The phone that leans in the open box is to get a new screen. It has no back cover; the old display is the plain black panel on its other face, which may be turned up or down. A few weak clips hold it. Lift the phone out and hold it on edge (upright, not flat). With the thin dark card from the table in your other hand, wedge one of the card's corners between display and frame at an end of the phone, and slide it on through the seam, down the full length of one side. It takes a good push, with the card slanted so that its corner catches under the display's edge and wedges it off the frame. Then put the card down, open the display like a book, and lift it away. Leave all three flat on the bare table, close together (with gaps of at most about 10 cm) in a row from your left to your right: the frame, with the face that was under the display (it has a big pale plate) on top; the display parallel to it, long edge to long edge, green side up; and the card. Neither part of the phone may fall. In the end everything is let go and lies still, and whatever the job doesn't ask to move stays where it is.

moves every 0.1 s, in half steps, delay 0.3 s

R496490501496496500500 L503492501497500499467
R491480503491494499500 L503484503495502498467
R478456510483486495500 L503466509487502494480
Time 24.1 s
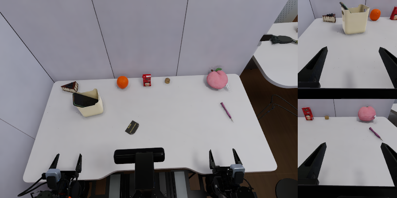C557 R577689307497502600600501503094 L413693303499506600600501501094

R471442515475480495500 L510454515481504490500
R460440530467476493500 L509446524479504489500
R453446541465472492500 L505444530478502487500
R456462553464478490500 L507450536478504487500
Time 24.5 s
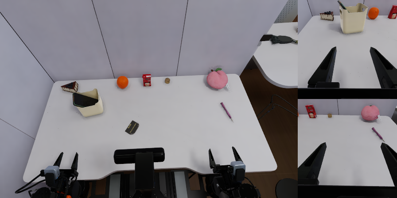C557 R574682308490511599599500510094 L415688305503514599600497497061

R444474557466474489500 L502452540480502486500
R458490543474482493500 L500468528486502490500
R452498543476482492500 L500472530488502492500
R450500550477484489500 L496474536488502490500
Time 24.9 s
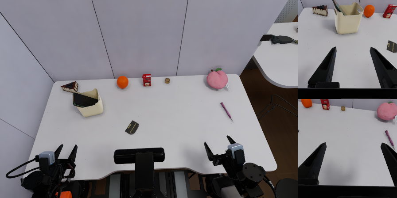C557 R566673315475530592596497527094 L416679311507529596599486497061

R446500550479482489500 L492474537488500490500
R443510549477484489500 L488478536486496490500
R439516548477482489500 L496478540488500490500
R437516549479482489500 L496478542488502490500
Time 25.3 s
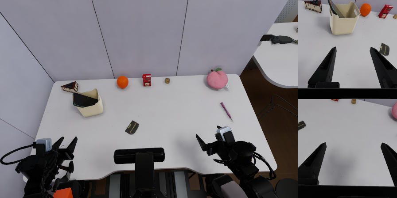C557 R559672322468542585593497536094 L417674317512536593598479496061

R437516549479484489500 L493484543487500488500
R432512547481482488500 L489484545487500488500
R431512545481482490500 L489486545487500488500
R429514543481484490500 L488490547487498488500
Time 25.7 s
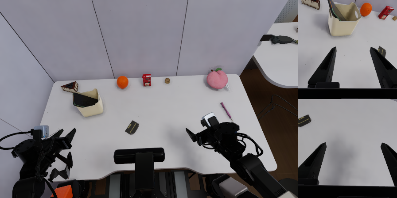C557 R548673330463554576589496546094 L416671324515543589596471498061

R428518542483484487500 L486492550487498488500
R428518537483484487500 L488494547487500488500
R427524533483484487500 L484496549489500487500
R424526530483484489500 L480498550488498485500
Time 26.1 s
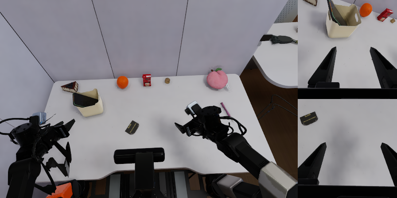C557 R536674338459564565583496556094 L414669333519550584593463501061

R429526526485486488500 L481500546489498487500
R428528524485486488500 L479504548489498487500
R423530522485484488500 L478506551488498485500
R430530519488486490500 L479508546489498487500
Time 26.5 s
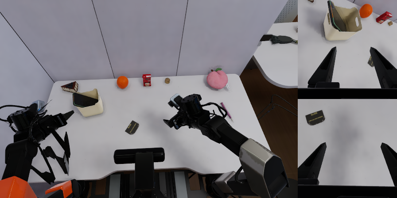C557 R522677344458574553576497565094 L411669343525556579588453505061

R430534513487486488500 L477512547489498487500
R427536510486484486500 L474514552488496485500
R433534510490486489500 L476514545489496487500
R434542505488488490500 L477516541491498488500
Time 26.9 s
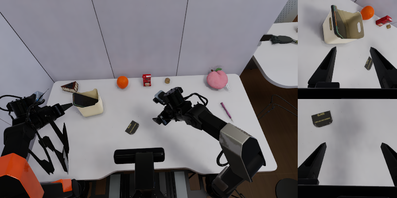C557 R511681347460581543570497571094 L408670352531559574583445510061

R432546500487486488500 L475516541491498486500
R438542499490486489500 L477516536492496490500
R443552496490488489500 L482514526493498494500
R446560492490488489500 L489506517496500495500
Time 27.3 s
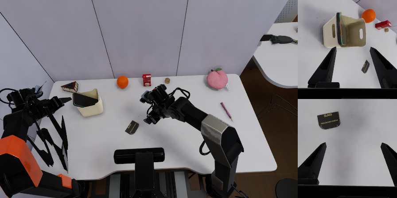C557 R499686348462586534564497577094 L403674361536561570576437516061

R443564489490488489500 L490502514499498496500
R463546492493492494500 L493502509
R469542492493492494500 L497500503
R471536491495492493500
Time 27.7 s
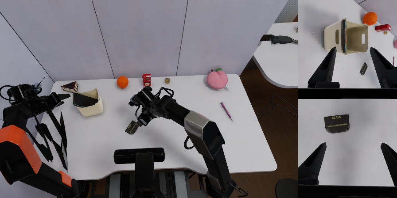C557 R489695347466590526558498582094 L401676365538563568573435519061

R469536490496494495500
R472536489496494495500
R478528493496494495500
R482518496
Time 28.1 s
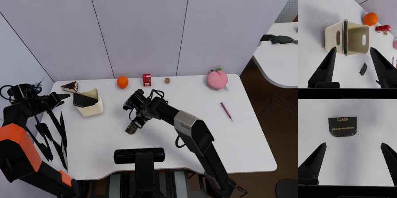C557 R485700346468592522554499584094 L401677365538563568573434520061

R483516495
R486516492497496499500
R485514495
R485514495497498499500
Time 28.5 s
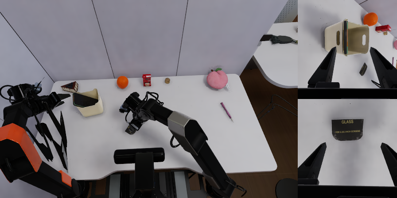C557 R482705345470593519552499585094 L401677365538563568573434520061

R487514494499496498500
R490510495
R492504496
R493500498
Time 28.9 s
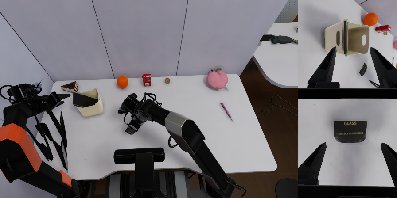C557 R480708344471594518551500586094 L401676365538563568573434520061

R496500500
R496500500
R496500500
R496500500
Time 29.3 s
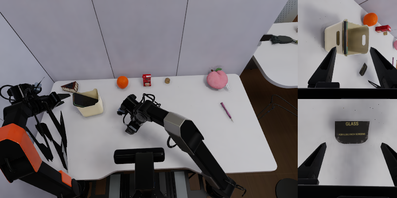C557 R480708344471594517550500586094 L401676365538563568573434520061

R496500500
R496500500
R496500500
R496500500
R495500498
R496500500
R494506500499500498500 L501508504500500500469
R492514501 L501518508500500500469
R488530502496500495500 L505534513499500498482
R486542503495500493500 L508546516
R488534502496500495500 L506538511
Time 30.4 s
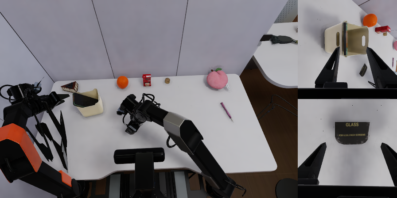C557 R479709344471594517550500587094 L400676366537562569573434519033

R490534502498500494500 L508530510
R491530503498500494500 L507522512
R491528503 L509522514
R494522500 L505518507
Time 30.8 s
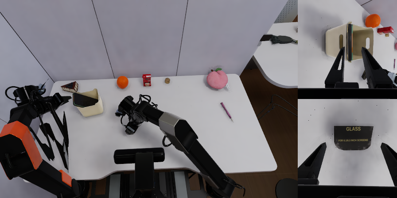C557 R478715345474595515550500587094 L401682369538561569572434519031

R496516500 L507516506
R496514500 L505514509
R497516499 L508516510
R501520497 L508516510
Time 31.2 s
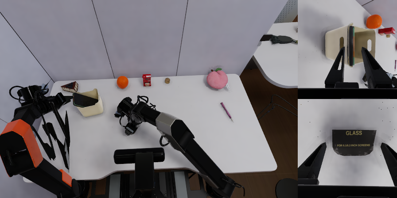C557 R476718345475596514550500587094 L402685371538561569572434519031

R501518497 L508514510
R503518497 L505514509
R503514497499502496460 L504512505498500501470
R502512495497502497460 L503508501498500501470
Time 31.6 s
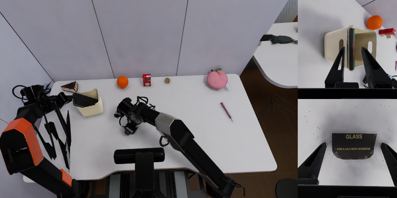C557 R476720346475596515550500587094 L403686373538561569572434519031

R502512495496500495460 L502506499498500501484
R504514494496500495460 L502504499497500499493
R504514494499500496460 L502504499497500499493
R502514495499500496460 L502504499498500501493
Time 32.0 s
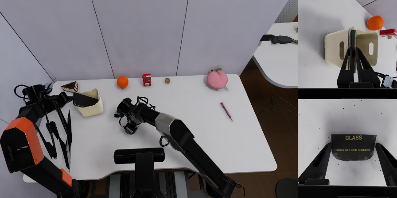C557 R476720346475596515550500587075 L404687373537562569573434519008

R504514494 L502506499
R504512494 L503504501
R502512495 L502504499
R502512495 L502504499
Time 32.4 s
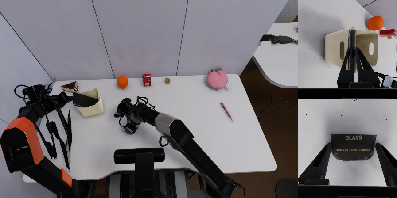C557 R476720346475596515550500587075 L404687373537562569573434520008

R504514494 L502504499
R504514494 L502504499
R502512495 L502504499
R502512495 L502504499
R504514494 L503504501
R504514494
R504514494 L502504499
R502512495 L502504499
R502512495 L502504499
R506504493 L502500499
R511496494497498497490 L499496498
R537488491497490497490 L502494499498502505493
R558482489499482498490 L505490502496502508493
R579482490500480500490 L510490503499500509493
R581484489501478502490 L510490505499502509493
R579486490501480502490 L510494503498502507493
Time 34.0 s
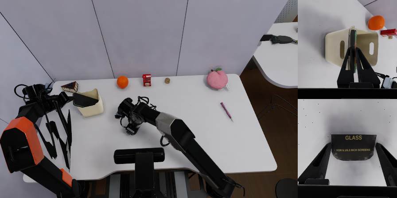C557 R481720345476596512543500590075 L404687373535564568574436522008

R579488490501480502490 L510494503500502504514
R581490489501480502490 L510494503500502504510
R579490490498482501490 L510496503500500504507
R579492490498480501490 L510498503
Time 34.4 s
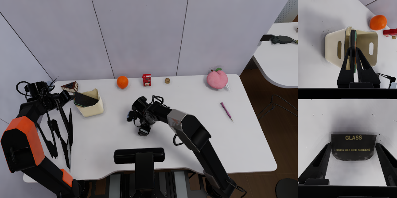C557 R495719343474596508526500596075 L405686374533566567577440522010

R579494490501480502490 L510500503
R579496490501482502490 L507504502
R579494488500480500490 L507506502
R579494490500480500490 L508508504
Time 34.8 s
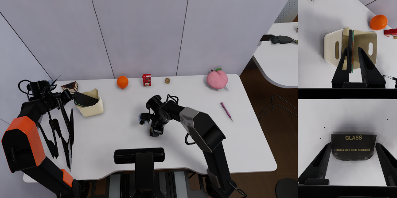C557 R508718341473596503512500599075 L406685374531567567578441522018

R579496488498482501490 L508510504
R581498487498482501490 L507510502
R580498485498480501490 L505510502
R578498486498482501490 L507510502
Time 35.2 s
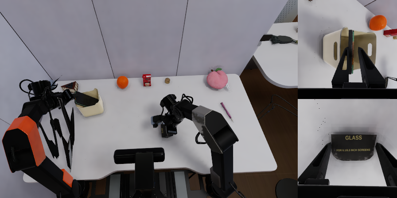C557 R524718340472596499493499600075 L407685375531567568578441522018

R576498487497484499490 L507510502
R570500487497484499490 L504510500
R560500489498488501490 L504508500
R549502488498490501490 L504508500
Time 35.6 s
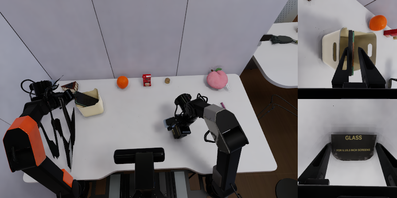C557 R538717338472596494476499597075 L408686375531566568578441521018

R531500491 L504508500
R523504492497498499490 L503506501497502499482
R523508492497494499490 L502506499497502499482
R524510489 L502506499498500501493
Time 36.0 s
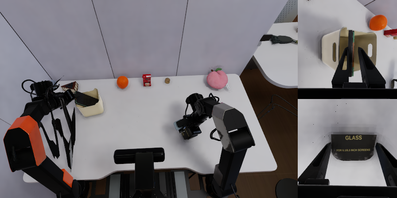C557 R547717337473596492468499595075 L408687376531566568578441521018

R520510490497498499490 L502504499500500500493
R518510491497496499490 L504504499499502498493
R514508493 L504504499
R514510493497498499490
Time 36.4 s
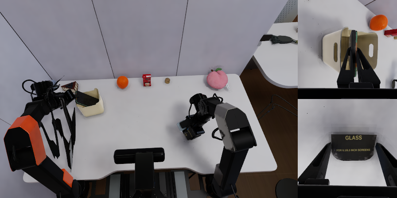C557 R551718337473596491465499594075 L408687376531567568578441522008

R514514493
R512512493497498499490
R507510495
R505506496
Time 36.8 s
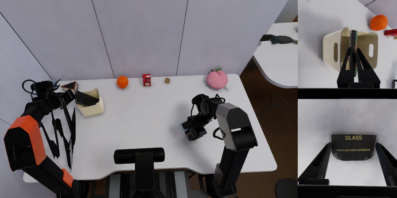C557 R552719336473596490463499593075 L408687376531567568578441522008

R502506495
R502504495
R502504495
R502504495
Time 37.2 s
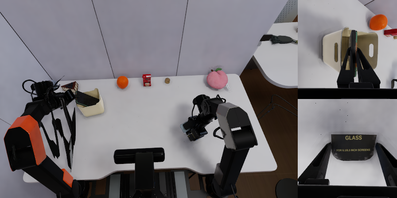C557 R554720336473596490462499592075 L409687376532566568578441521008

R502504495
R502504495
R501504497
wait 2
R500502500500500500519 L498492501
R500500500500500500518 L497484499
R502498499500500500515 L495464498
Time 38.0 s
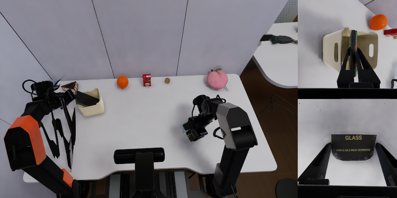C557 R554720336473596489462500592075 L409687376532566568578441521008

R501498497 L494446500
R500492500 L488424502
R499488498 L486414503
R500488500 L489436504505498502493
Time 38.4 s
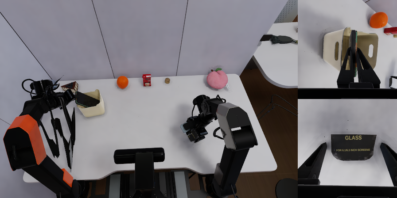C557 R554720336473596489462499592092 L409685375533569565577441523008

R500480504502502499500 L491436503
R498470507504506499500 L489430500
R499474509504504500500 L490440502
R499478509504512499500 L494438500508502504493
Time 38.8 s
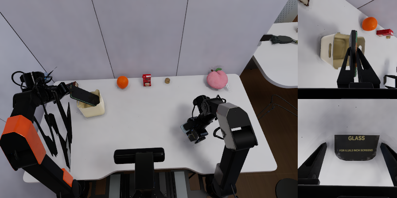C557 R554719334474596487462502592092 L407672375533568565577441523008

R498480507501522497500 L500434494507504502493
R498482507502528495500 L512436487511510502493
R498484507502530495500 L523446481518514502493
R498486505502530495500 L542468470520520503493
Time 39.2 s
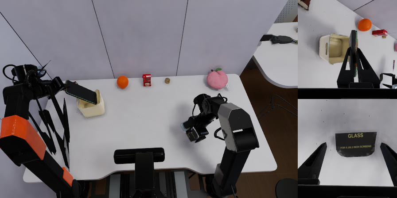C557 R554716335474596489471503596092 L406661374533568565578441522008

R499488503500530494500 L554480461525524504493
R498490501500530494500 L563490457524526502493
R497492499500530494500 L562494456525526504493
R497492499500530494500 L562494456525528504493
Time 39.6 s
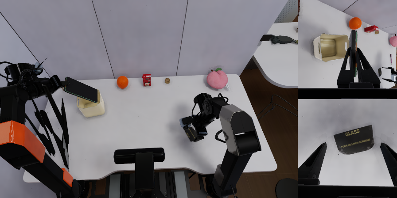C557 R554714336477597494495505600092 L413654369541559569580440503008

R499492498500530494500 L564492455525528504493
R500492500500528494500 L563494457525528504493
R499492498500530494500 L565494457525528504493
R497492499499530496500 L567502462524526502493
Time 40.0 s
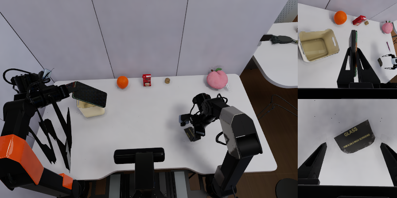C557 R555713336481598497518506598092 L425653361554549569579443479008

R497492499499526496500 L571508467524526502493
R499494498500516496500 L549508478518518502493
R497494499500516496477 L550514479515516501493
R498494501500522496477 L560518482518518502493
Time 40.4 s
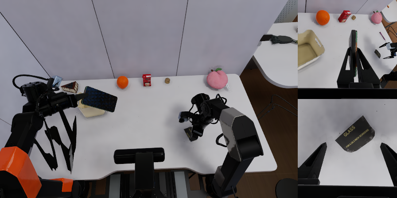C557 R555712336484599499537507593092 L437653355564540566575448459008

R500494500499518496488 L560518482518518502493
R498494501499518498500 L558524483516518503493
R498494501500522496500 L562524483518518502493
R497494503500520496500 L562522483518518502493
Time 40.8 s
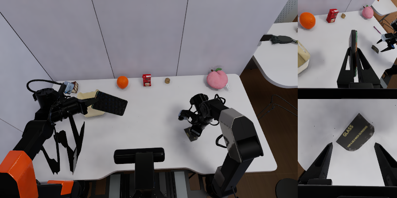C557 R555712335488599500550506586071 L448657351572534560569454444008

R496492501501518497500 L563524485518518502493
R497492503501520497500 L567526486520518501493
R498492505501520497500 L563526485518518502493
R498492505500520496500 L562528483516518503493
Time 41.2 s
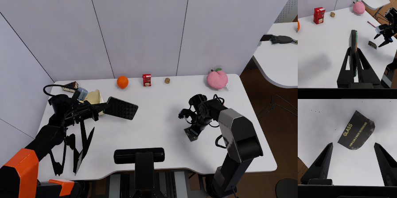C557 R555712335491600500564506576070 L461663348579528554561462430008

R498492505500520496500 L565528485518518502493
R495492504500518496500 L563524485518518502493
R495492504500520496500 L563524485518518502493
R496494506500522496500 L565524486517520500493
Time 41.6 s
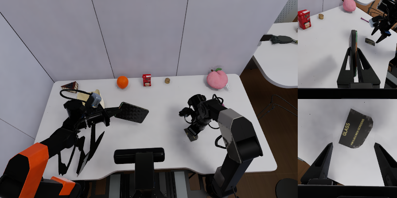C557 R556712335494600500576504565070 L474669345586524546551471419008

R498494505501520497500 L563524485517518500493
R498494505501518497500 L563526485517518500493
R497494503499518496500 L563522485517518500493
R495494504499516498500 L557520487515516501493
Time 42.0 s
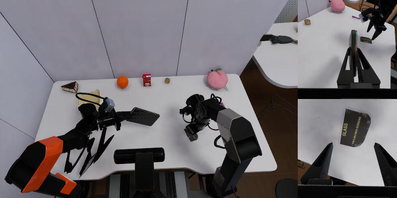C557 R556711335497600500584502554070 L484674343590521538542480411008

R496496506502508499500 L538512492511510500493
R498494505502504499500 L530504495512508498493
R498494505502504499500 L529500498512506498493
R496494506502504499500 L530502495510506498493
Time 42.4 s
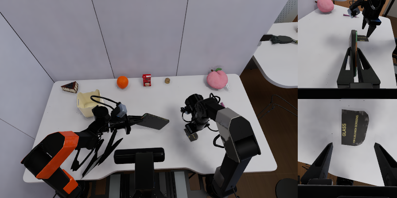C557 R556711335499600499590501544070 L496681339594520528530488405008

R495496504502504499500 L525498497510506498493
R495496504 L519494499510504498493
R497496503 L515494501508504499493
R498496505 L517494500508504497493
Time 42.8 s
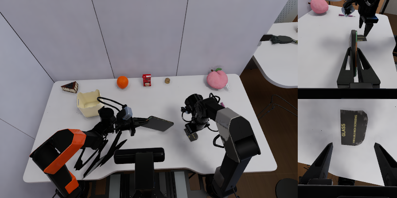C557 R556711335500600499591500541070 L500683338595519524526492404008

R498496505 L515494501508504497493
R498496505 L516494498508504497493
R498494505 L515492499508502497493
R498494505 L509490501508502497493
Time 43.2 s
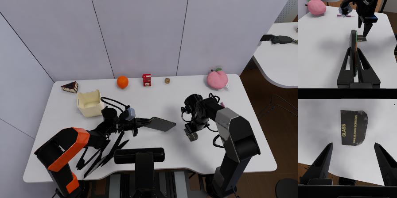C557 R556711335500600499591500541070 L504684338596519522523495403008

R497496503 L503488503
R499498503 L501488504
R499498503 L501488502
R499496503 L501488502
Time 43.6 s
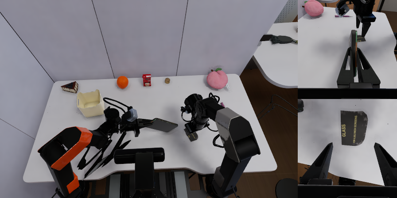C557 R556711335500600500591500541070 L505685337596518520521497402008

R499496503 L501488502
R499498503 L501488502
R499498503 L501488502
R499496503 L501488502
R499498503 L501490502
R499498503 L501492502
R499496503 L501496502
L501496502
R499498503 L501496502
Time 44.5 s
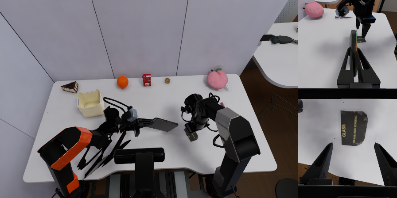C557 R556711335500600500591500541070 L505684338596517520521498402008

R499498503
R499498503
R499496503
L498502501500498500507
R499498503 L498510501
L493520498
L490530495498500505500
L478538493495500510500
L470536494494500513500
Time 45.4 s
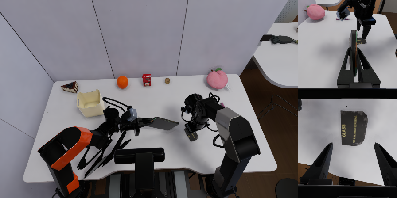C557 R556711335500600500591500541070 L505683338596516521522500402009

L461540493493498515500
L459548492490498519500
L458554490488498519500
L460556489488498519500
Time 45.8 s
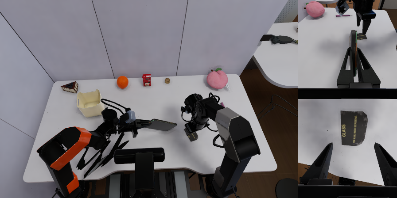C557 R556711335500600500591500541070 L501686337596520521521502402009

L462560489489498521500
L464560488489498521500
L465560487488498519500
L468558488488500519500
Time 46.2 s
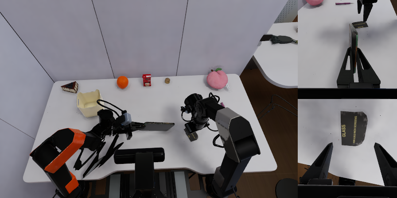C557 R556711335500600500591500541070 L495692336594529521521503402009

L477544489490500514500
L482538492489498510500
L484538491492498512500
L482542492492500512500
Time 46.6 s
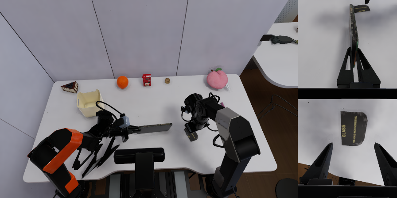C557 R556711335500600500591500541070 L489700335590540520521502402009

L486534492491500510500
L488532492490498508500
L488530492493498509500
L488532492493500509500
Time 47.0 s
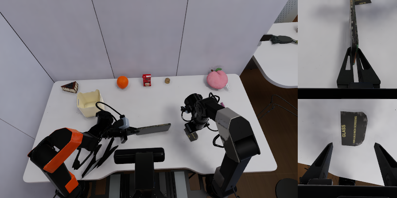C557 R556711335500600500591500541070 L488704335588543520521502402009

L488530492493500509500
L490530491492498507500
L490530491492498507500
L491526493492500507500
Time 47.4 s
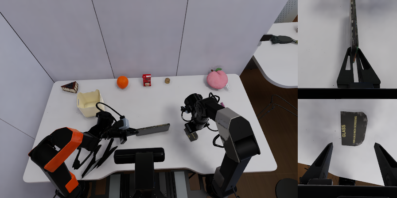C557 R556711335500600500591500541070 L487706334587546520521502402009

L493520494493500505500
L493518494493498505500
L495518493493498505500
L493518494493498505500
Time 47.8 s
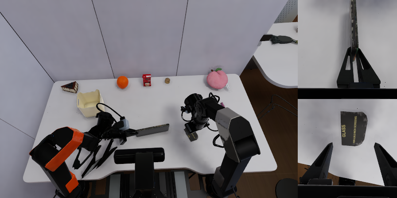C557 R556711335500600500591500541070 L486708334586547519521502402009

L493518494493498505500
L493518494493498505500
L493518494493498505500
L493518494493498505500
L493518494493498505500
L495516493493500505500
L495516493495500504500
L495516493495500504500
L495516493495498504500
L495516493493498505500
L494516496493500505500
L494516496493500505500
L495516493493500505500
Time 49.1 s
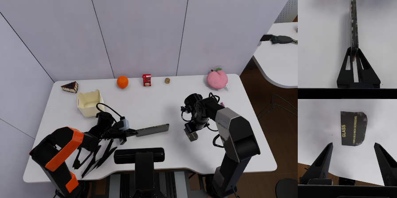C557 R556711335500600500591500541070 L486708334586547520521502402009

L495516493495498504500
L495516493495500504500
L497510497495500504514
L498506501493500505509
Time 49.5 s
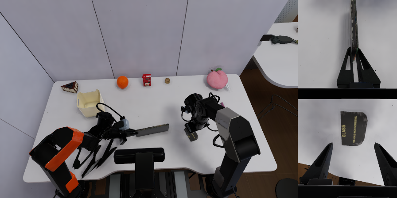C557 R556711335500600500591500541070 L486708334586547519521502402009

R498508501500502500500 L503496503
R499518503 L507488506
R501530502 L508492504
R505540496 L508494505
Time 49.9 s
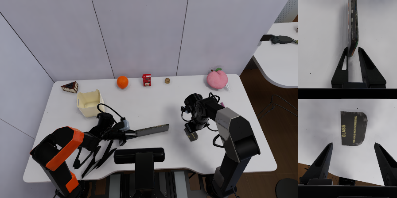C557 R555711336500600501592500540070 L485711333584552517522498402018

R504538494495502498500 L508494505
R505530492495502498500 L510492505
R504524492 L510492505505502496500
R504522492 L510492505
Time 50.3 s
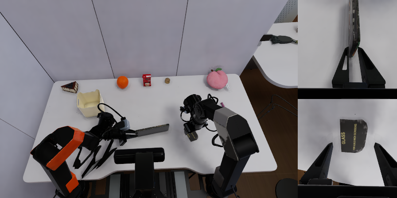C557 R555715337500600502592500540070 L485711333584552517522497402018

R504524492 L510494503
R505524492 L511494502
R505522492 L512494504
R504520492 L510494505
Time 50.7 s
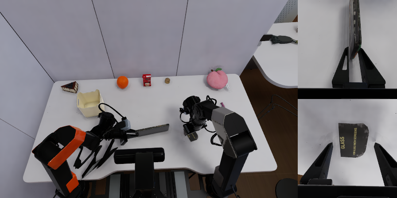C557 R555719338500600502592499539070 L486712334584552518522499402018

R504514492496500500460 L508492504501500497495
R504512492496500500460 L508490504503500497495
R505512490495500498460 L507488502503502497494
R505512490495500498460 L505490502503502497495
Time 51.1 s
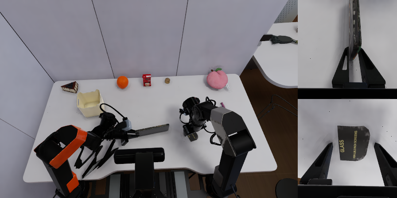C557 R555720338500600502592499539057 L487712334583552518522498402016

R505512490495500498460 L505490502503502497495
R505512490495500498460 L505490502503502497495
R505512490 L505490502501502497495
R505512490 L505490502503502497495
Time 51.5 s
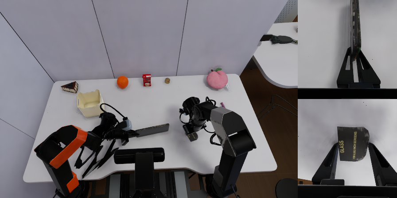C557 R555720338500600502592499539050 L487712334584552518522498403009

R505512490 L505490502503502497507
R505512490 L504492500
R505512490 L503492501
R505512490 L503492501
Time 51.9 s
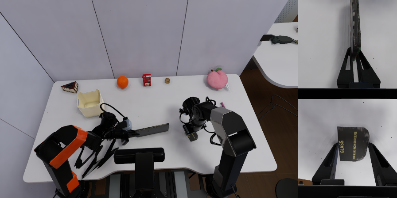C557 R555720338500600502592499539050 L487712334584552518522498402009

R505512490 L504492500
R505512490 L504492500
R505512490 L504492500
R505512490 L503492501
R505512490 L503492501
R505512490 L504492500
R505512490 L504492500
R505512490 L504492500
R505512490 L504492500
R501500491500500500490 L504492500501500497514
R495490493504500500490 L503492501503500497508
R484462497513498501490 L504492500
R474438505525496504490 L504492500
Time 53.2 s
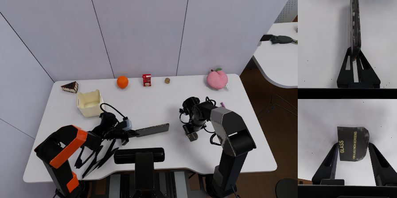C557 R555720338500600502592499539050 L487712334584552518522498403011

R477444506523496504490 L504494499
R474438512526496507490 L504494500
R471430513528498507490 L507494502
R473434512526498507490 L507494502
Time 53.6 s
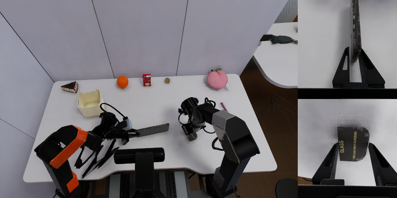C557 R552714338499599512592496540050 L488711335584551519522499402017

R464434513531496508490 L507496502
R459432515535496508490 L509496501
R466448511526494507490 L507494502
R461454510528494507490 L508494504
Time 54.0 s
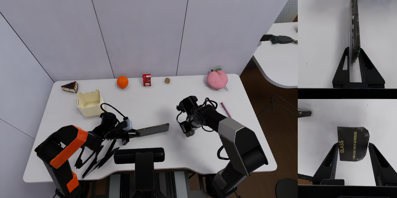C557 R547704340497596527592492539050 L488712334584551518522499402017

R452454515537496508490 L506492504
R438452512540492509490 L505494502501502497495
R444458506537494508490 L505494502501502497495
R464474501523494504490 L503494503501500497495
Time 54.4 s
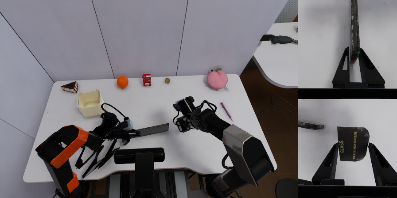C557 R541696343494590544591487539050 L489712334584551518522499402017

R468484501521494505490 L503494501502500499495
R470488507523496504490 L503492501502500499495
R469490503521496505490 L503492501501502497495
R475496503518498504490 L503492503501502497495
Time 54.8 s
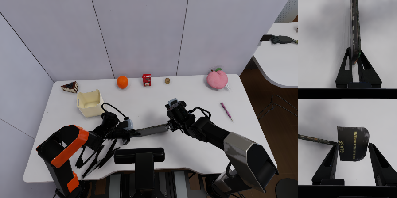C557 R531689346488576564591482538050 L489712334584551518522499402009

R480500503516498503490 L503492503501500497495
R484504502511498502490 L504492500501502497507
R486506503509498501490 L504492500
R488508502509498501490 L503492501
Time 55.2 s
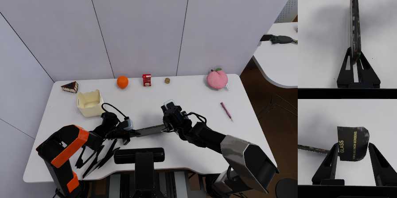C557 R525687348485566574591479537050 L489712335584551518522499402009

R490508502509498501490 L503492501
R490510502508498499490 L504492500
R494508500506498498490 L504492500
R497508499 L504492500
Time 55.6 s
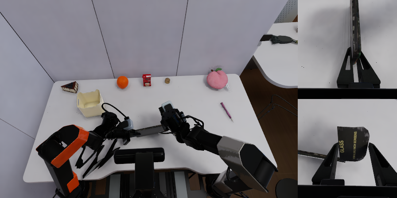C557 R522686349484560578591479535050 L489712335584551518522498402009

R502506499 L503492501
R502504499 L503492501
R504504499 L503494501
R504504499 L503494501
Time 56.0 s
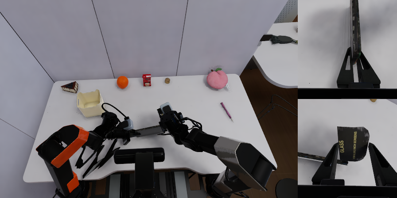C557 R521687349483557580591478535050 L489712334584551518522498402009

R504504499 L503494501
R504502499 L503496501
R504502499 L503496501
L503496501
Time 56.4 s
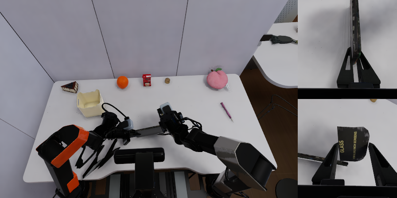C557 R521687349483557580591478535050 L489712334584551517522498402009

L503496501
L501494502
L501496502
hold
L503496501
L503496501
L501496502
R499506498 L501496502
R499510496
R498514494
R496516495498502501490
R499518496
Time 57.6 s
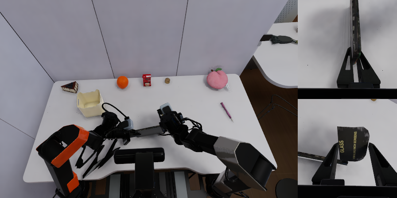C557 R521688349483558580590477536050 L489712334584551517521498402009

R499518498
R508512499
R515512499
R512512498
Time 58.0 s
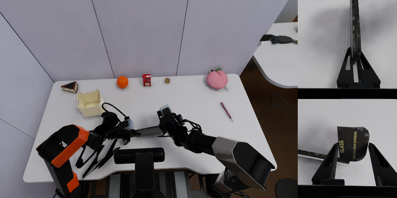C557 R521690348483558580591477536050 L489712334584551517521498402009

R516512496
R520512497
R520512497
R518512498
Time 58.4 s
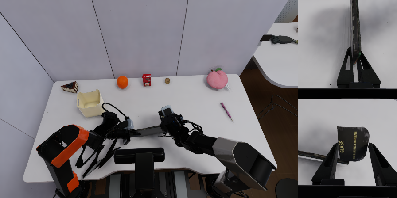C557 R522690348483557580591478535050 L489712334584551517521498402009

R516512496
R511512496
R509512497
R506510498
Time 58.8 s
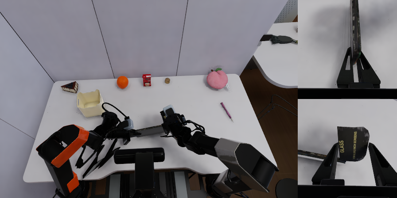C557 R524690348483557580591478535050 L489712334584551517521498402009

R506510498
R506508498
R506510498
R506508498
R506508498
R506510498
R506508498
R506508498
R506508498
R506508498
R506516498
R504522500
R503528497
R504536492
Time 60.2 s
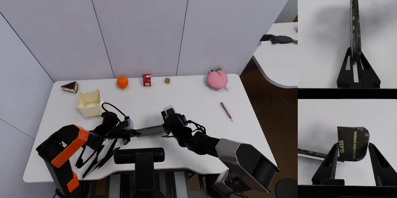C557 R525691348483557580591478535050 L489711334584551517521498402009

R503540490494500496490
R501544487493498492490
R496544484491498493490
R494544483490498491490
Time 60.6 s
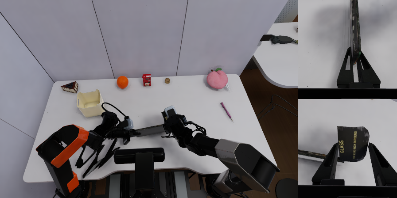C557 R525691349482554582592479534050 L489711335584551517521498402009

R489544481490496491490
R485542478491494493490
R483542477492494495490
R481540477493494494490
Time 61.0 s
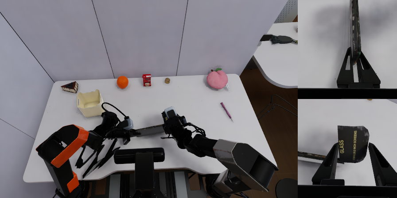C557 R525691349484552584593479531050 L489711335584551517521498402009

R483526483498496494490
R484514487503496497490 L500500500500498500507
R483504487504496499490
R481496488504496500490
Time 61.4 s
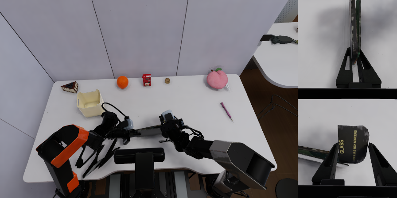C557 R522694346484552584592477532050 L489712334584551517521498402010

R485496493
R488498496
R490498497
R490498497
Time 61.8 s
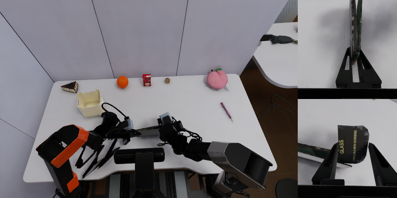C557 R521695345484550585591475532050 L489711334584551517521498402011

R491498499
R493498498
R493498498
R493498498
R493498498
R493498498
R493498498
R493498498
R496498500
hold
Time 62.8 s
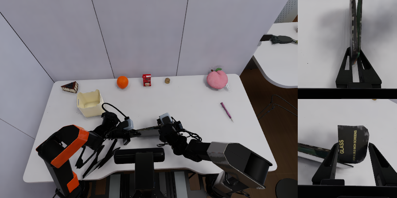C557 R520695345483550585591475533050 L490711334584551517521498402011

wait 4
R490498497505500502490
R483498495510500505490
R475502490518500504490
R470506488523498504490
R464510483523498504490
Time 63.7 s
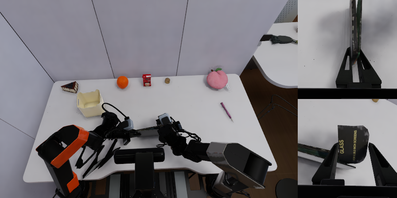C557 R518693344481546586591476533050 L490711334584551517521498402011

R464512483521500505490
R460512485518500504490
R460512485518502504490
R458512484517502506490
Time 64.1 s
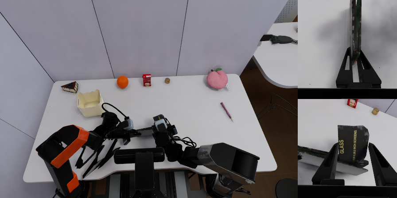C557 R512692342479532592593477530050 L490711334584551518521498402010

R458514484515502507490
R456516484513502506490
R454516485511502507490
R450514486509500507490
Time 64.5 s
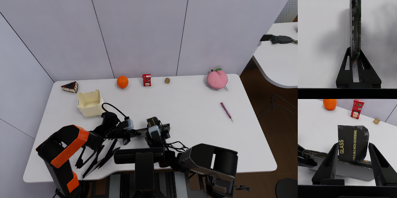C557 R503692339478516596595480525050 L489711334584551518521498402010

R453512488507498506490
R462508490504498505490
R469506490504500505490
R471504491502500506490
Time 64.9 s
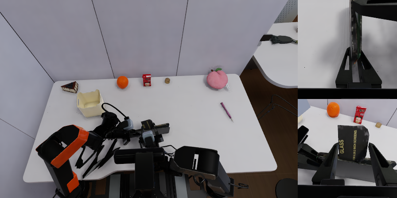C557 R496693337480509598596483521050 L489712334584551518522498402012

R471504491502498506490
R474502493502498506490 L503498501502502499507
R478502493 L501498502
R478502493 L501500502
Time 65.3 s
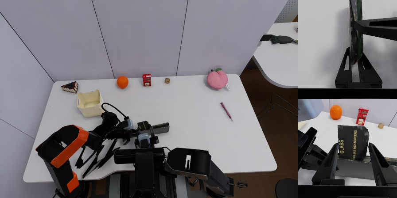C557 R493694336481506598597485519050 L489712334584551518522498403012

R478500493502498506490 L500500500
R481500494
R488500496
R492498496
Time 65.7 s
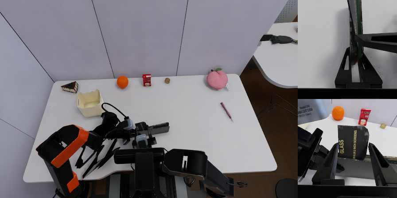C557 R490694335481505598597487519050 L489712334584551517522498402013

R492498496
R493498498
R493498498
R493498498
R493498498
R495498498
R495498498
R497498497
R497498497
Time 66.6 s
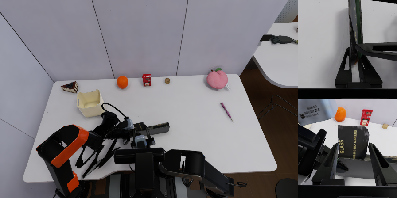C557 R489694335481504598597488520050 L489712334584551517521498402012

R497498499
hold
R497498499
hold
R497498499
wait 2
R504500500495500498490
R510500505490498495490
R528498511479498491490
R543498518474498486490
R560496523469500479490
R572494529466504478490 L498498507501496502507
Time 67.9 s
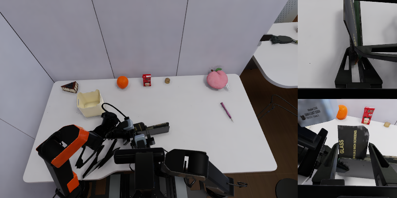C557 R489695335478512597597489524050 L489712334585551517520498402013

R578488531466506478490 L496500506
R575482530465506481490 L497500503
R568474528465508487490
R563468526466508489490 L498504501
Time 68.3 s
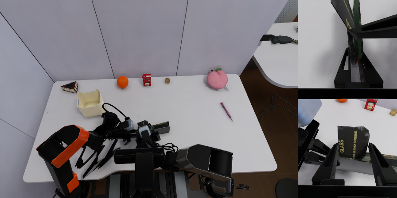C557 R496695338476537590594484532050 L490711334585550517521499402014

R561472516467510493490 L497504499
R560476508467514497490 L497504499
R565494491468518499490 L497506499
R568510477470522498490 L497506499
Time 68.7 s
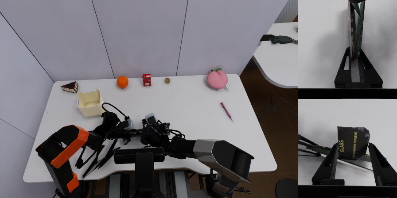C557 R506693341482562577593484534050 L490711334585550518521499402013

R570524465467524497490 L497506499
R571530461467524497490 L498506501
R573534456464522496490 L497506503496498501507
R574536451464522494490 L495506504
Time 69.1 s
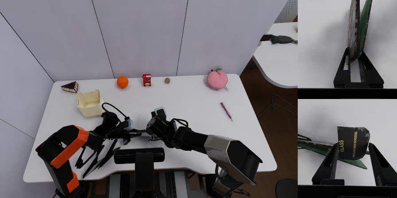C557 R517694337490577563597493524050 L490711334585550517519500402016

R575544455462522495490 L495504508498494501507
R574550458462522495490 L495504510499494503500
R569564466461522493490 L495504508499494503507
R559568474465520492490 L495504508498494501500
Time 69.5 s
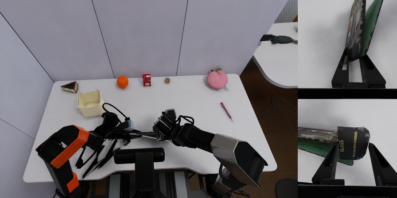C557 R526699331495588547599499512050 L490711333585550515518499402019

R547562483471516491490 L495504508498494501507
R551570481471516485490 L496504506
R553576481472514483490 L495506504
R538558488481512488490 L499506498
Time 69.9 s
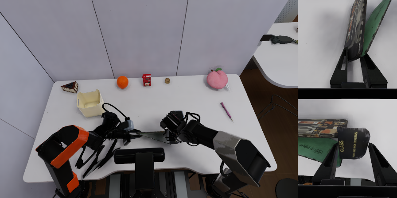C557 R531704329494594534600505503050 L490711333585550516519500402022

R526536497489510493490 L500508494
R523524498492508495490 L500508494
R518522498494506496490 L500508494
R516522496496504495490 L500508494
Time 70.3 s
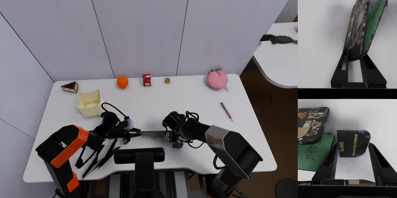C557 R537714326502598520600499496050 L490711335585550519521500402020

R518524496496504495490 L500508494
R518526496496504495490 L500506494
R517526494496504495490 L500504494
R516526492495502493490 L500504496
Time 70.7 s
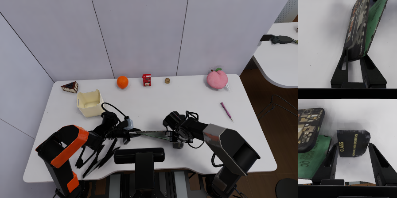C557 R537716327502598519600499495050 L490711335585550519521500402020

R518522491495502493490 L500504496
R518518491495502493490 L499504496
R518516491495504493490 L499504496
R518516491495504493490 L500504496
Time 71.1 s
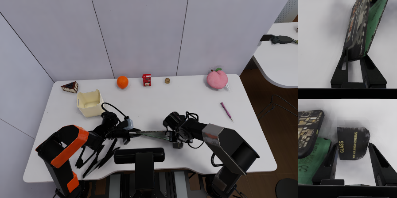C557 R537718327501598519600500494050 L490711335585550518521500402020

R518516491495502493490 L500504496
R518516491495502493490 L500504496
R518516491495502493490 L500504496
R518516491495504493490 L500504496
R518516491495504493490 L499504496
R518516491495502493490
R518516491495502493490
R518516491495502493490
R518516491495504493490
R518516491495504493516
R518514491495502493516
R518512491495502493514
R514504493
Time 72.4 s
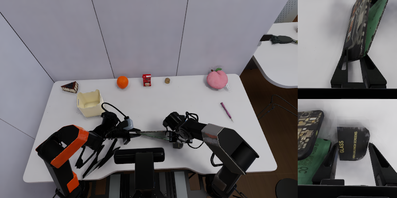C557 R537718327501598519600500494051 L490711335585550518521499402020

R512496493
R512488493
R506472500497510499500
R501462502497516503500
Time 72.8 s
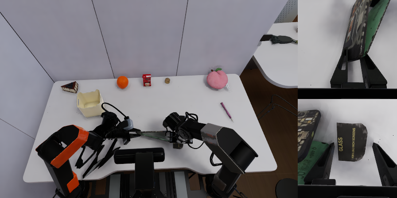C557 R538719327503598518600498494064 L490711335585550518521499402021

R495458508496526508460
R493462511495534508460
R494464513495538508467 L500500500500500500507
R494468513492538507486
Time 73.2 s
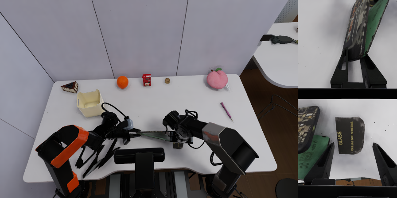C557 R537714325502599512599500485051 L490711335585550518521499402020

R494468513492538507495
R493470515492540507500
R495470515492540507500
R495470515492538507500
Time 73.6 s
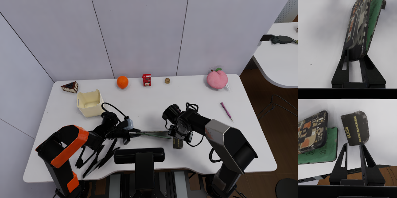C557 R534708326498600507593504463018 L490711335585550518522499402019

R494470513492538507500
R492472514492538507500
R491478516492538507500
R490482519492540507500
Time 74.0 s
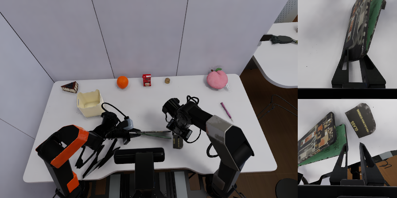C557 R531701327491600500578507437018 L490711335585550518522499402018

R488490519492540507500
R487496522492538507500
R485498523492538507500
R485500523492538507500
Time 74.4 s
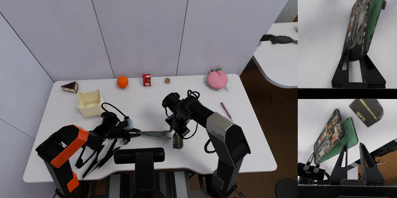C557 R526697329484599497558507419018 L490711335585550518522499402018

R485500523492536507500
R487500522493532505500
R492500520495524504500
R495500517497520503500
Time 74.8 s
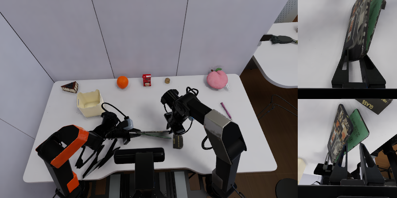C557 R522696331476597495535504407018 L490711335585550518522499402018

R498500518497522503500
R496500518497522503500
R497500516499518503500
R499500515498516501500
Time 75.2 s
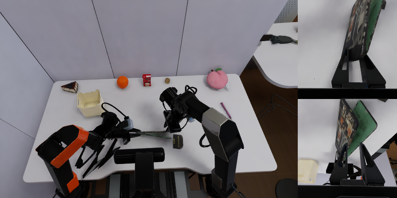C557 R519696333472596494522500402018 L490711335585550518522499402018

R500500513498516501500
R504500511500510500500
R507502508
R509502507
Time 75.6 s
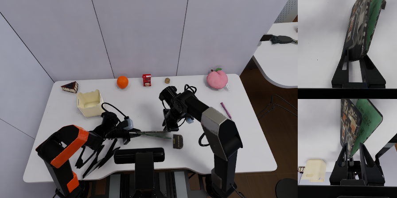C557 R517695334469595495511498401018 L490711335585550518522499402018

R509502507
R509502507
R509502507
R511502507
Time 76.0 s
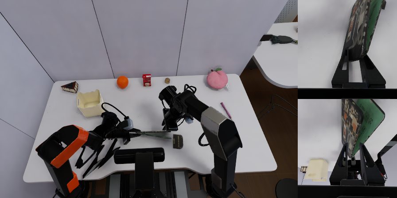C557 R517695335468595495510499401018 L490711335585550518522499402018

R511502507
R511502507
R511502507
R510502505
R508502505
R508502505
R508502504
R508502504
R508502504
R508502504
R508500504
R508502504
R504502500
R504502500
R504502500
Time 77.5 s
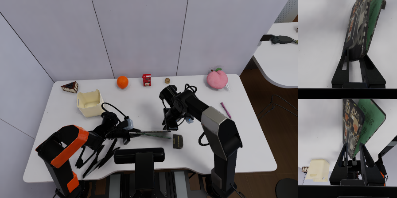C557 R517695335468595496510499400018 L490711335585550518522499402018

R504502500
R504502500
R504502500
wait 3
R500504494506504500500
R498506488513508500500
R493504475522510501500
R489502466528512500500
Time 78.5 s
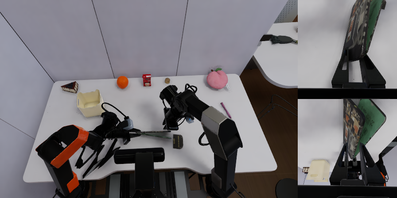C557 R518696336469595498507500400018 L490711335585550518522499402018

R489502459532512501500
R488500457533512503500
R488500457533512503500
R490502457533512503500
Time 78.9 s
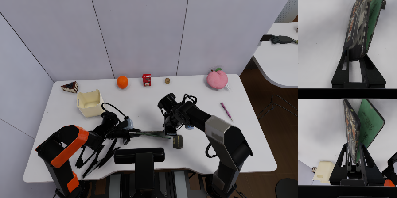C557 R517699333472595514497514401018 L490711335585550518522499402018

R489506464526508501496
R487510471520504501500
R485514488511500500500
R487520499
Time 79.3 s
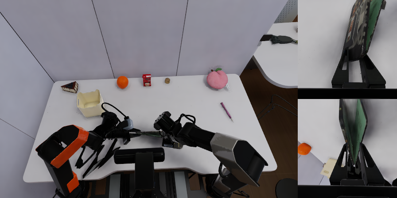C557 R516700327476589538485536408017 L490711335585550518522499402018

R484520508
R481524511
R486518507
R488514507
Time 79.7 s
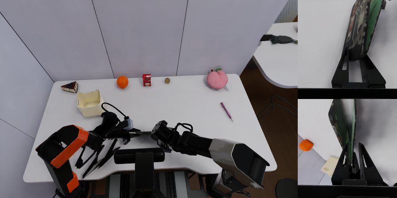C557 R513702326475586545484542411015 L490711335585550518522499402018

R485510506
R481510507
R482508509
R483504506
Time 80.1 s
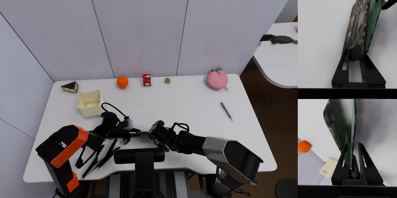C557 R512705327476586544484542410015 L490711335585550518522499402018

R481502507
R479502508
R481500507
R485498506501500504485
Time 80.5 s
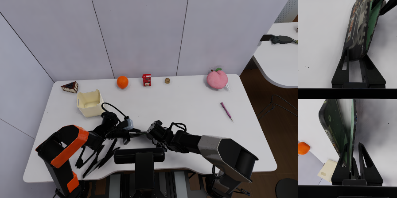C557 R510708328477587544485541410015 L490711335585550518522499402018

R489494504501500504485
R490494502
R489494500
R490494502
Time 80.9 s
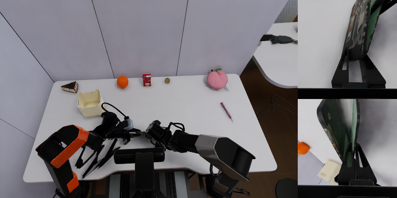C557 R509709329477587545484542411002 L490711335585550518522499402019

R490494502
R490494502
R489494500
R489494500
R492494501
R492494501
R492494501
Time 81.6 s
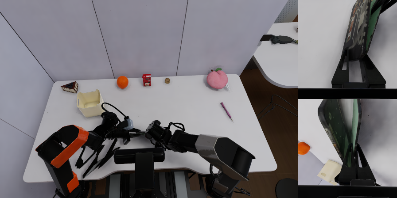C557 R509709329477587544484542411002 L490711335585550518522499402019

R492494501
R490494502
R492496501
R492496501
R492496501
R492496501
R492496501
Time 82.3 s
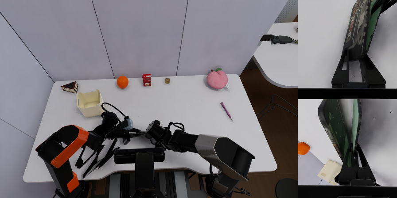C557 R509708329478587544484542410002 L490711335585550518522499402019

R496496501496500501498 L501498502500502500500
R501498502494500500498
R500496506486500503498 L500498504500506500500
R502494510482500502498 L501496508501510502500
R501492515478500504498 L500496513503510501507
R502494516475502503498 L501496515502510499500
R502496516474502503498 L499496515502510499500
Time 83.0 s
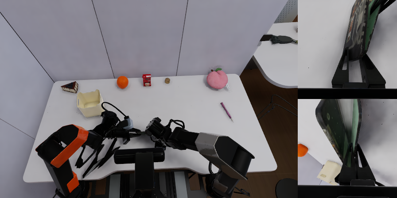C557 R509708329476590536484533407002 L490710335585550515518498402018

R502496518475502503498 L499498515500510500507
R504498518475502503498 L499498515500510500500
R506500517475502503498 L499498515503510501500
R506502515479500501498 L500498513503508501507
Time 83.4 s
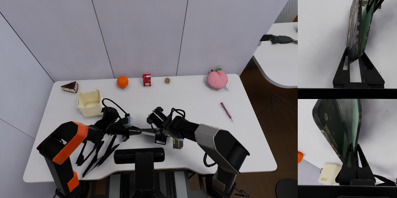C557 R508706331472594520483516403002 L490710337586550508510498401016

R505504513483500500498 L500498511
R505504507489502498498 L500500506
R505504502 L500500504
R504504500
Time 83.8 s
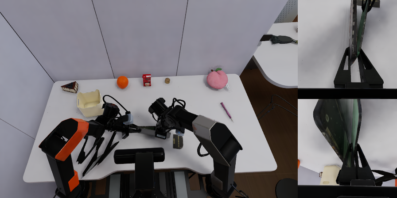C557 R508706333469595508483503402002 L490710338586550504505499400014

R504504500
R506504500
R506504500
R506502500
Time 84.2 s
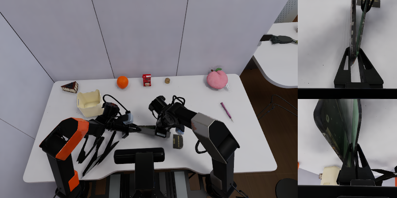C557 R508706334469595505483500401002 L490710339586550504505499400014

R506502500
R506504500
R506504500
R506502500
R506504500
R506504500
R506500498
R508498497499502498498
R513494495499504498498
R520492490499506498498
R530488489
R535488491
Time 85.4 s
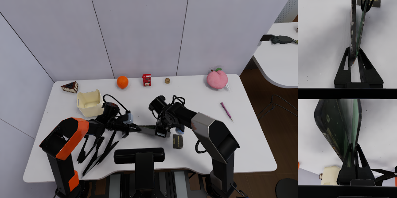C557 R508706334469595505483500402002 L490710339586550504505499400014

R533492492 L498504501
R529496491 L499502498498502501507
R528498490
R528500490 L501500497499502498507
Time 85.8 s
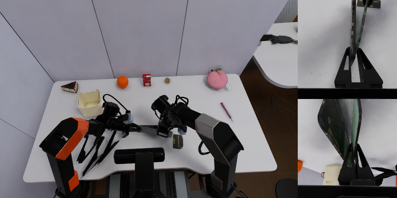C557 R511703334468595507480500402002 L490709340587550504505500400013

R528500490
R526500488 L501498497499502498507
R526500488
R520502490 L501500497500500500507
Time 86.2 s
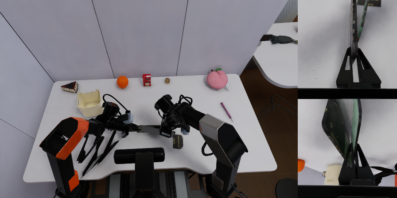C557 R513702333468595507480500402002 L489710339586550504505499400010

R516504492
R514506491 L503500497500502500507
R514506491 L503498497
R512508491 L503498497
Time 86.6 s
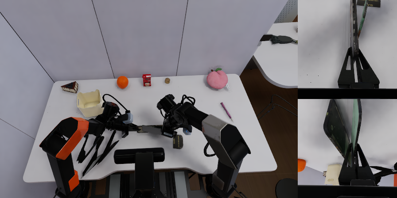C557 R515701333468595507480500402002 L489710339586550503505499400006

R512508493
R512508493
R512508491
R512508491
R512508491
R512506491
R512506491
R509504495
R509504495
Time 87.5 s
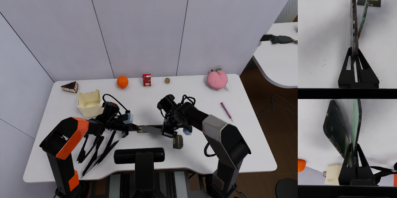C557 R516701333469595507480500402002 L489710339586550503504499400006

R509504495
R509504495
R509504495
R509504495
R509504497
R509504495
R506504498
R506504498
R506502498
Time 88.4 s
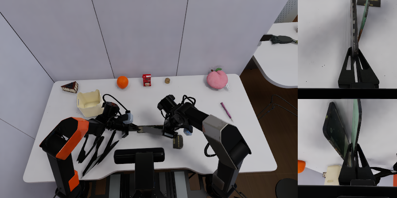C557 R516702332469595506480500402002 L489710339586550503504499400006

R506504498
R504502499
R504502499
R504502499
R504502499
R504502499
R504502499
R504502499
R503502497502498499498 L500500500500500500490
R502500495506496500498
R504498492514490503498 L499488498494494502495
R504494488521486505498 L500478496488490502495
R506492483524484506498 L503468490481482505495
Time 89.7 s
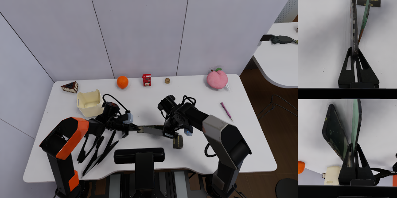C557 R517702332470595507481501402002 L489710339586550503504499400006

R506490481524482508498 L504460492477476506495
R508490482524482508498 L505462490479474506495
R511490483524482508498 L505470490478474504495
R511490483523482511498 L503478486476474505495
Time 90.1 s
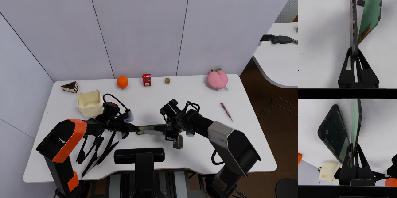C557 R518702330465592516491514401002 L489706337583555505517484403006

R509492484523482511498 L501480487476472505495
R510492486521480511498 L501478487479470501495
R510492486521480511498 L500476489481470501495
R508492486521482511498 L499480485480472499495
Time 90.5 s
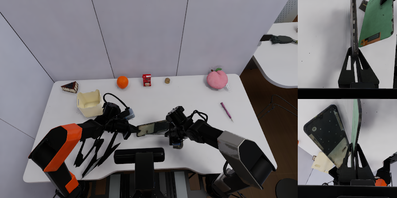C557 R520701327458587526503529404002 L489703334579561510536467413006

R508494486519482512498 L498484484478470499495
R507494489517480513498 L498486484478470499495
R507496495517480511498 L498484482480470499495
R506498500515478512498 L498486482482468496495
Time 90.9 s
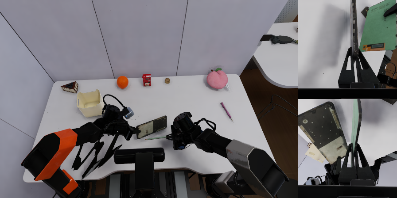C557 R521701325449581530513541410002 L490700332576563517552456427006

R504500500512476510498 L498488482483468494495
R506504504510478511498 L498488482483470494495
R504504505510478511498 L498486484485468493495
R502506506510478509498 L498488482484468491495
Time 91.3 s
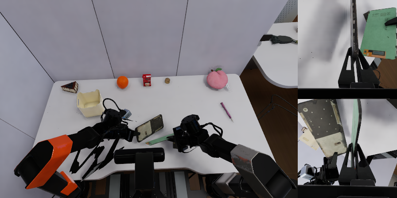C557 R521700323438573528525552418002 L489698329572565524566446449006

R500508506509478507498 L499488479483468489495
R499510509509478507498 L498488482485468488495
R500512511508478505498 L498488482487468488495
R500514511508476505498 L496490482486468486495
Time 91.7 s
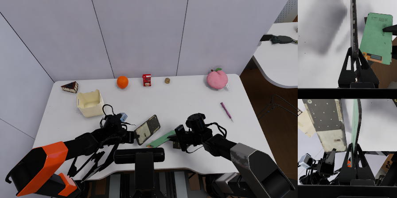C557 R521700324427565521536562430002 L488697324568566532573436477006

R498514511508476505498 L496490482486470484495
R495512517507476506498 L494490485487470483495
R494510517507476506498 L493490486489468483495
R494512519508476505498 L493490486489468483495
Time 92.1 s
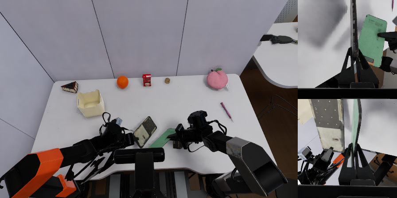C557 R521701324422561513544568441002 L487696321565565539571430499006

R494514517508476504498 L492492484487470481495
R492514518508476504498 L493492486488472479495
R489514517510476503498 L491492486490470478495
R491516516507476502498 L489492487490470478495
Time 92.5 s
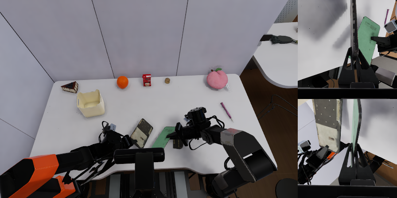C557 R520703326418557501552574457002 L485695318562563547559423526006

R493516515507474502498 L489492487490472478495
R494516517508474504498 L488494490489472476495
R493518515508476504498 L488496490489474476495
R494514513503486501498 L493496492494484485495
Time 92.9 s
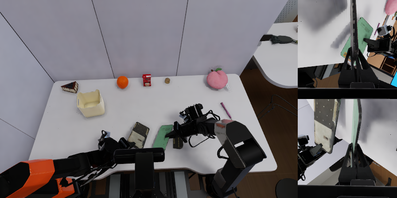C557 R519706327418556490557578474002 L483695315559559555540419544006

R493512511503490501498 L493496494497486486495
R493510509508486504498 L492498496495482481495
R493510509508486504498 L490500495493482481495
R495510508503490503498 L490502495494484485495
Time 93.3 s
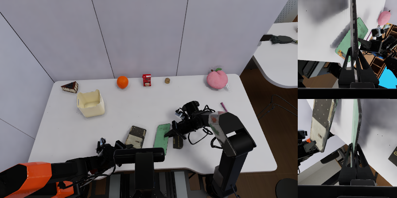C557 R518709328419556482558580485002 L481695313558556560523419553006

R496508508503490503498 L492502496496486484495
R496504508503494501498 L496500500498492490495
R496500508
R496498506 L499494503
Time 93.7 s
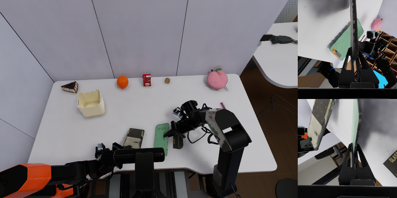C557 R518710329420555478558581495002 L480696312557553563508420559006

R498498505 L499494503
R498498505 L500494504
R498498505 L500494504
R498498505 L500494504
R498498505 L501494502
R498498505 L501494502
L499496503
L501496502
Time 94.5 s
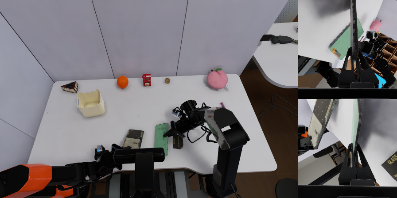C557 R518711329420555477558581495002 L479697312556553563508420560006

L501496502
L501494502
R500504500 L499500503
R500508500 L499504503
R497510499 L500506504
R497512497 L500510506
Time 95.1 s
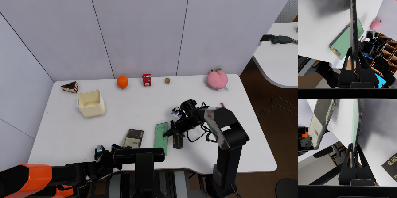C557 R517711330420555478558582495002 L479697312556553564507420560006

R496512495498500501514 L501508508500498500514
R495514493496500500513 L500506513500498500510
R493510492496500500523 L501508515500500500521
R491506493497500499514 L499512515500498500513
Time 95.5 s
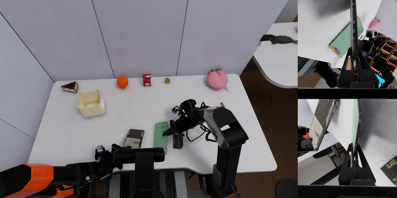C557 R517712331419555479557582496004 L479698313557551564506420559009

R491504493497500499521 L497518516500498500521
R491502493499500498515 L499522513501500502514
R493502494499498498521 L499530513501498502521
R493500494499498498514 L499534513501498502515
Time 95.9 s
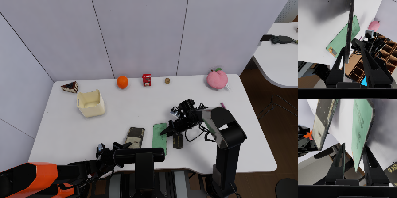C557 R515712331419555478557582495033 L480699315557551564505419559035

R492500495499500498519 L498538511499500503520
R491496499500500500513 L496538512499500503513
R493496498503500501514 L497536510500498500515
R494496500502500499509 L497534510500498500509
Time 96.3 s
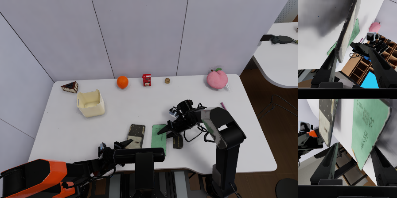C557 R514712330420555477557582494056 L480704317557551565505419559059

R496498500502498499505 L496526506
R497500499 L496518506
R499502498 L496510501
L498506501
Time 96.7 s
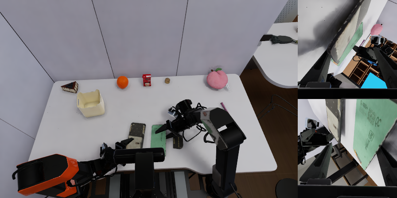C557 R512711330419555478557582494073 L480711319557551565505419559077

R508504497 L497504492
R516504496 L496504484
R524502495 L495504476
R529500498 L494502472
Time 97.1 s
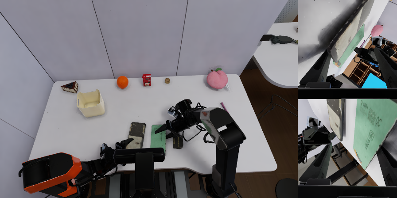C557 R512711330419555477557582495073 L480711319557550565505419559077

R530494493 L495496470
R531490491 L496490467
R526468484 L499470464
R520450480 L501450461
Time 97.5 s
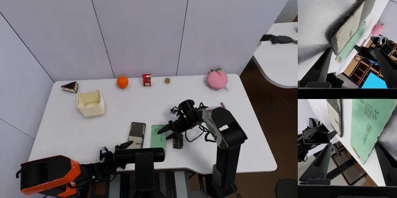C557 R517711329420555477557582495073 L480711314557551565505419559077

R513434476 L505430462
R509426473 L505424462
R506448481 L506450476
R502476493 L505478490
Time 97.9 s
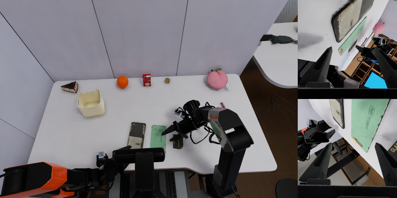C557 R520706326420555476558581493073 L479706308556552565506420559077

R502494499
hold
hold
hold
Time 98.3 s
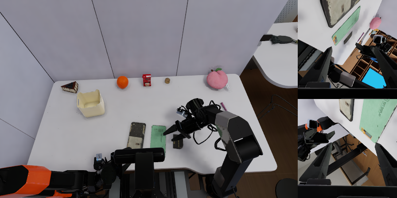C557 R521698323420555477557582494073 L480698303557551564505419559077

hold
hold
hold
hold
hold
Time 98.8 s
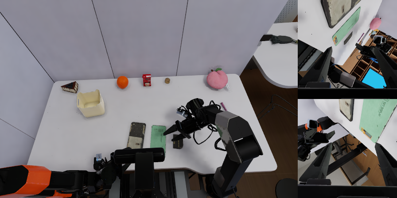C557 R521698323420555477557582495073 L479698304557551565505419559077

hold
hold
hold
hold
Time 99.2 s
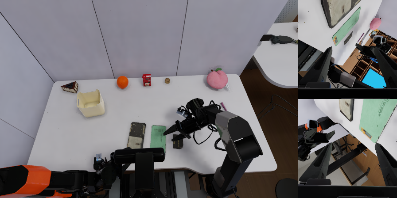C557 R521698323420555477557582495073 L479698304557551565505419559077

hold
hold
hold
hold
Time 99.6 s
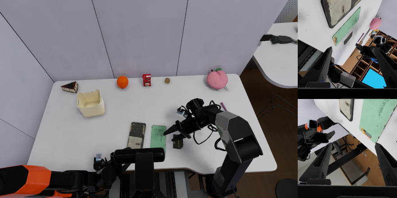C557 R521698323420555477557582495073 L479698304557551565505419559077

done
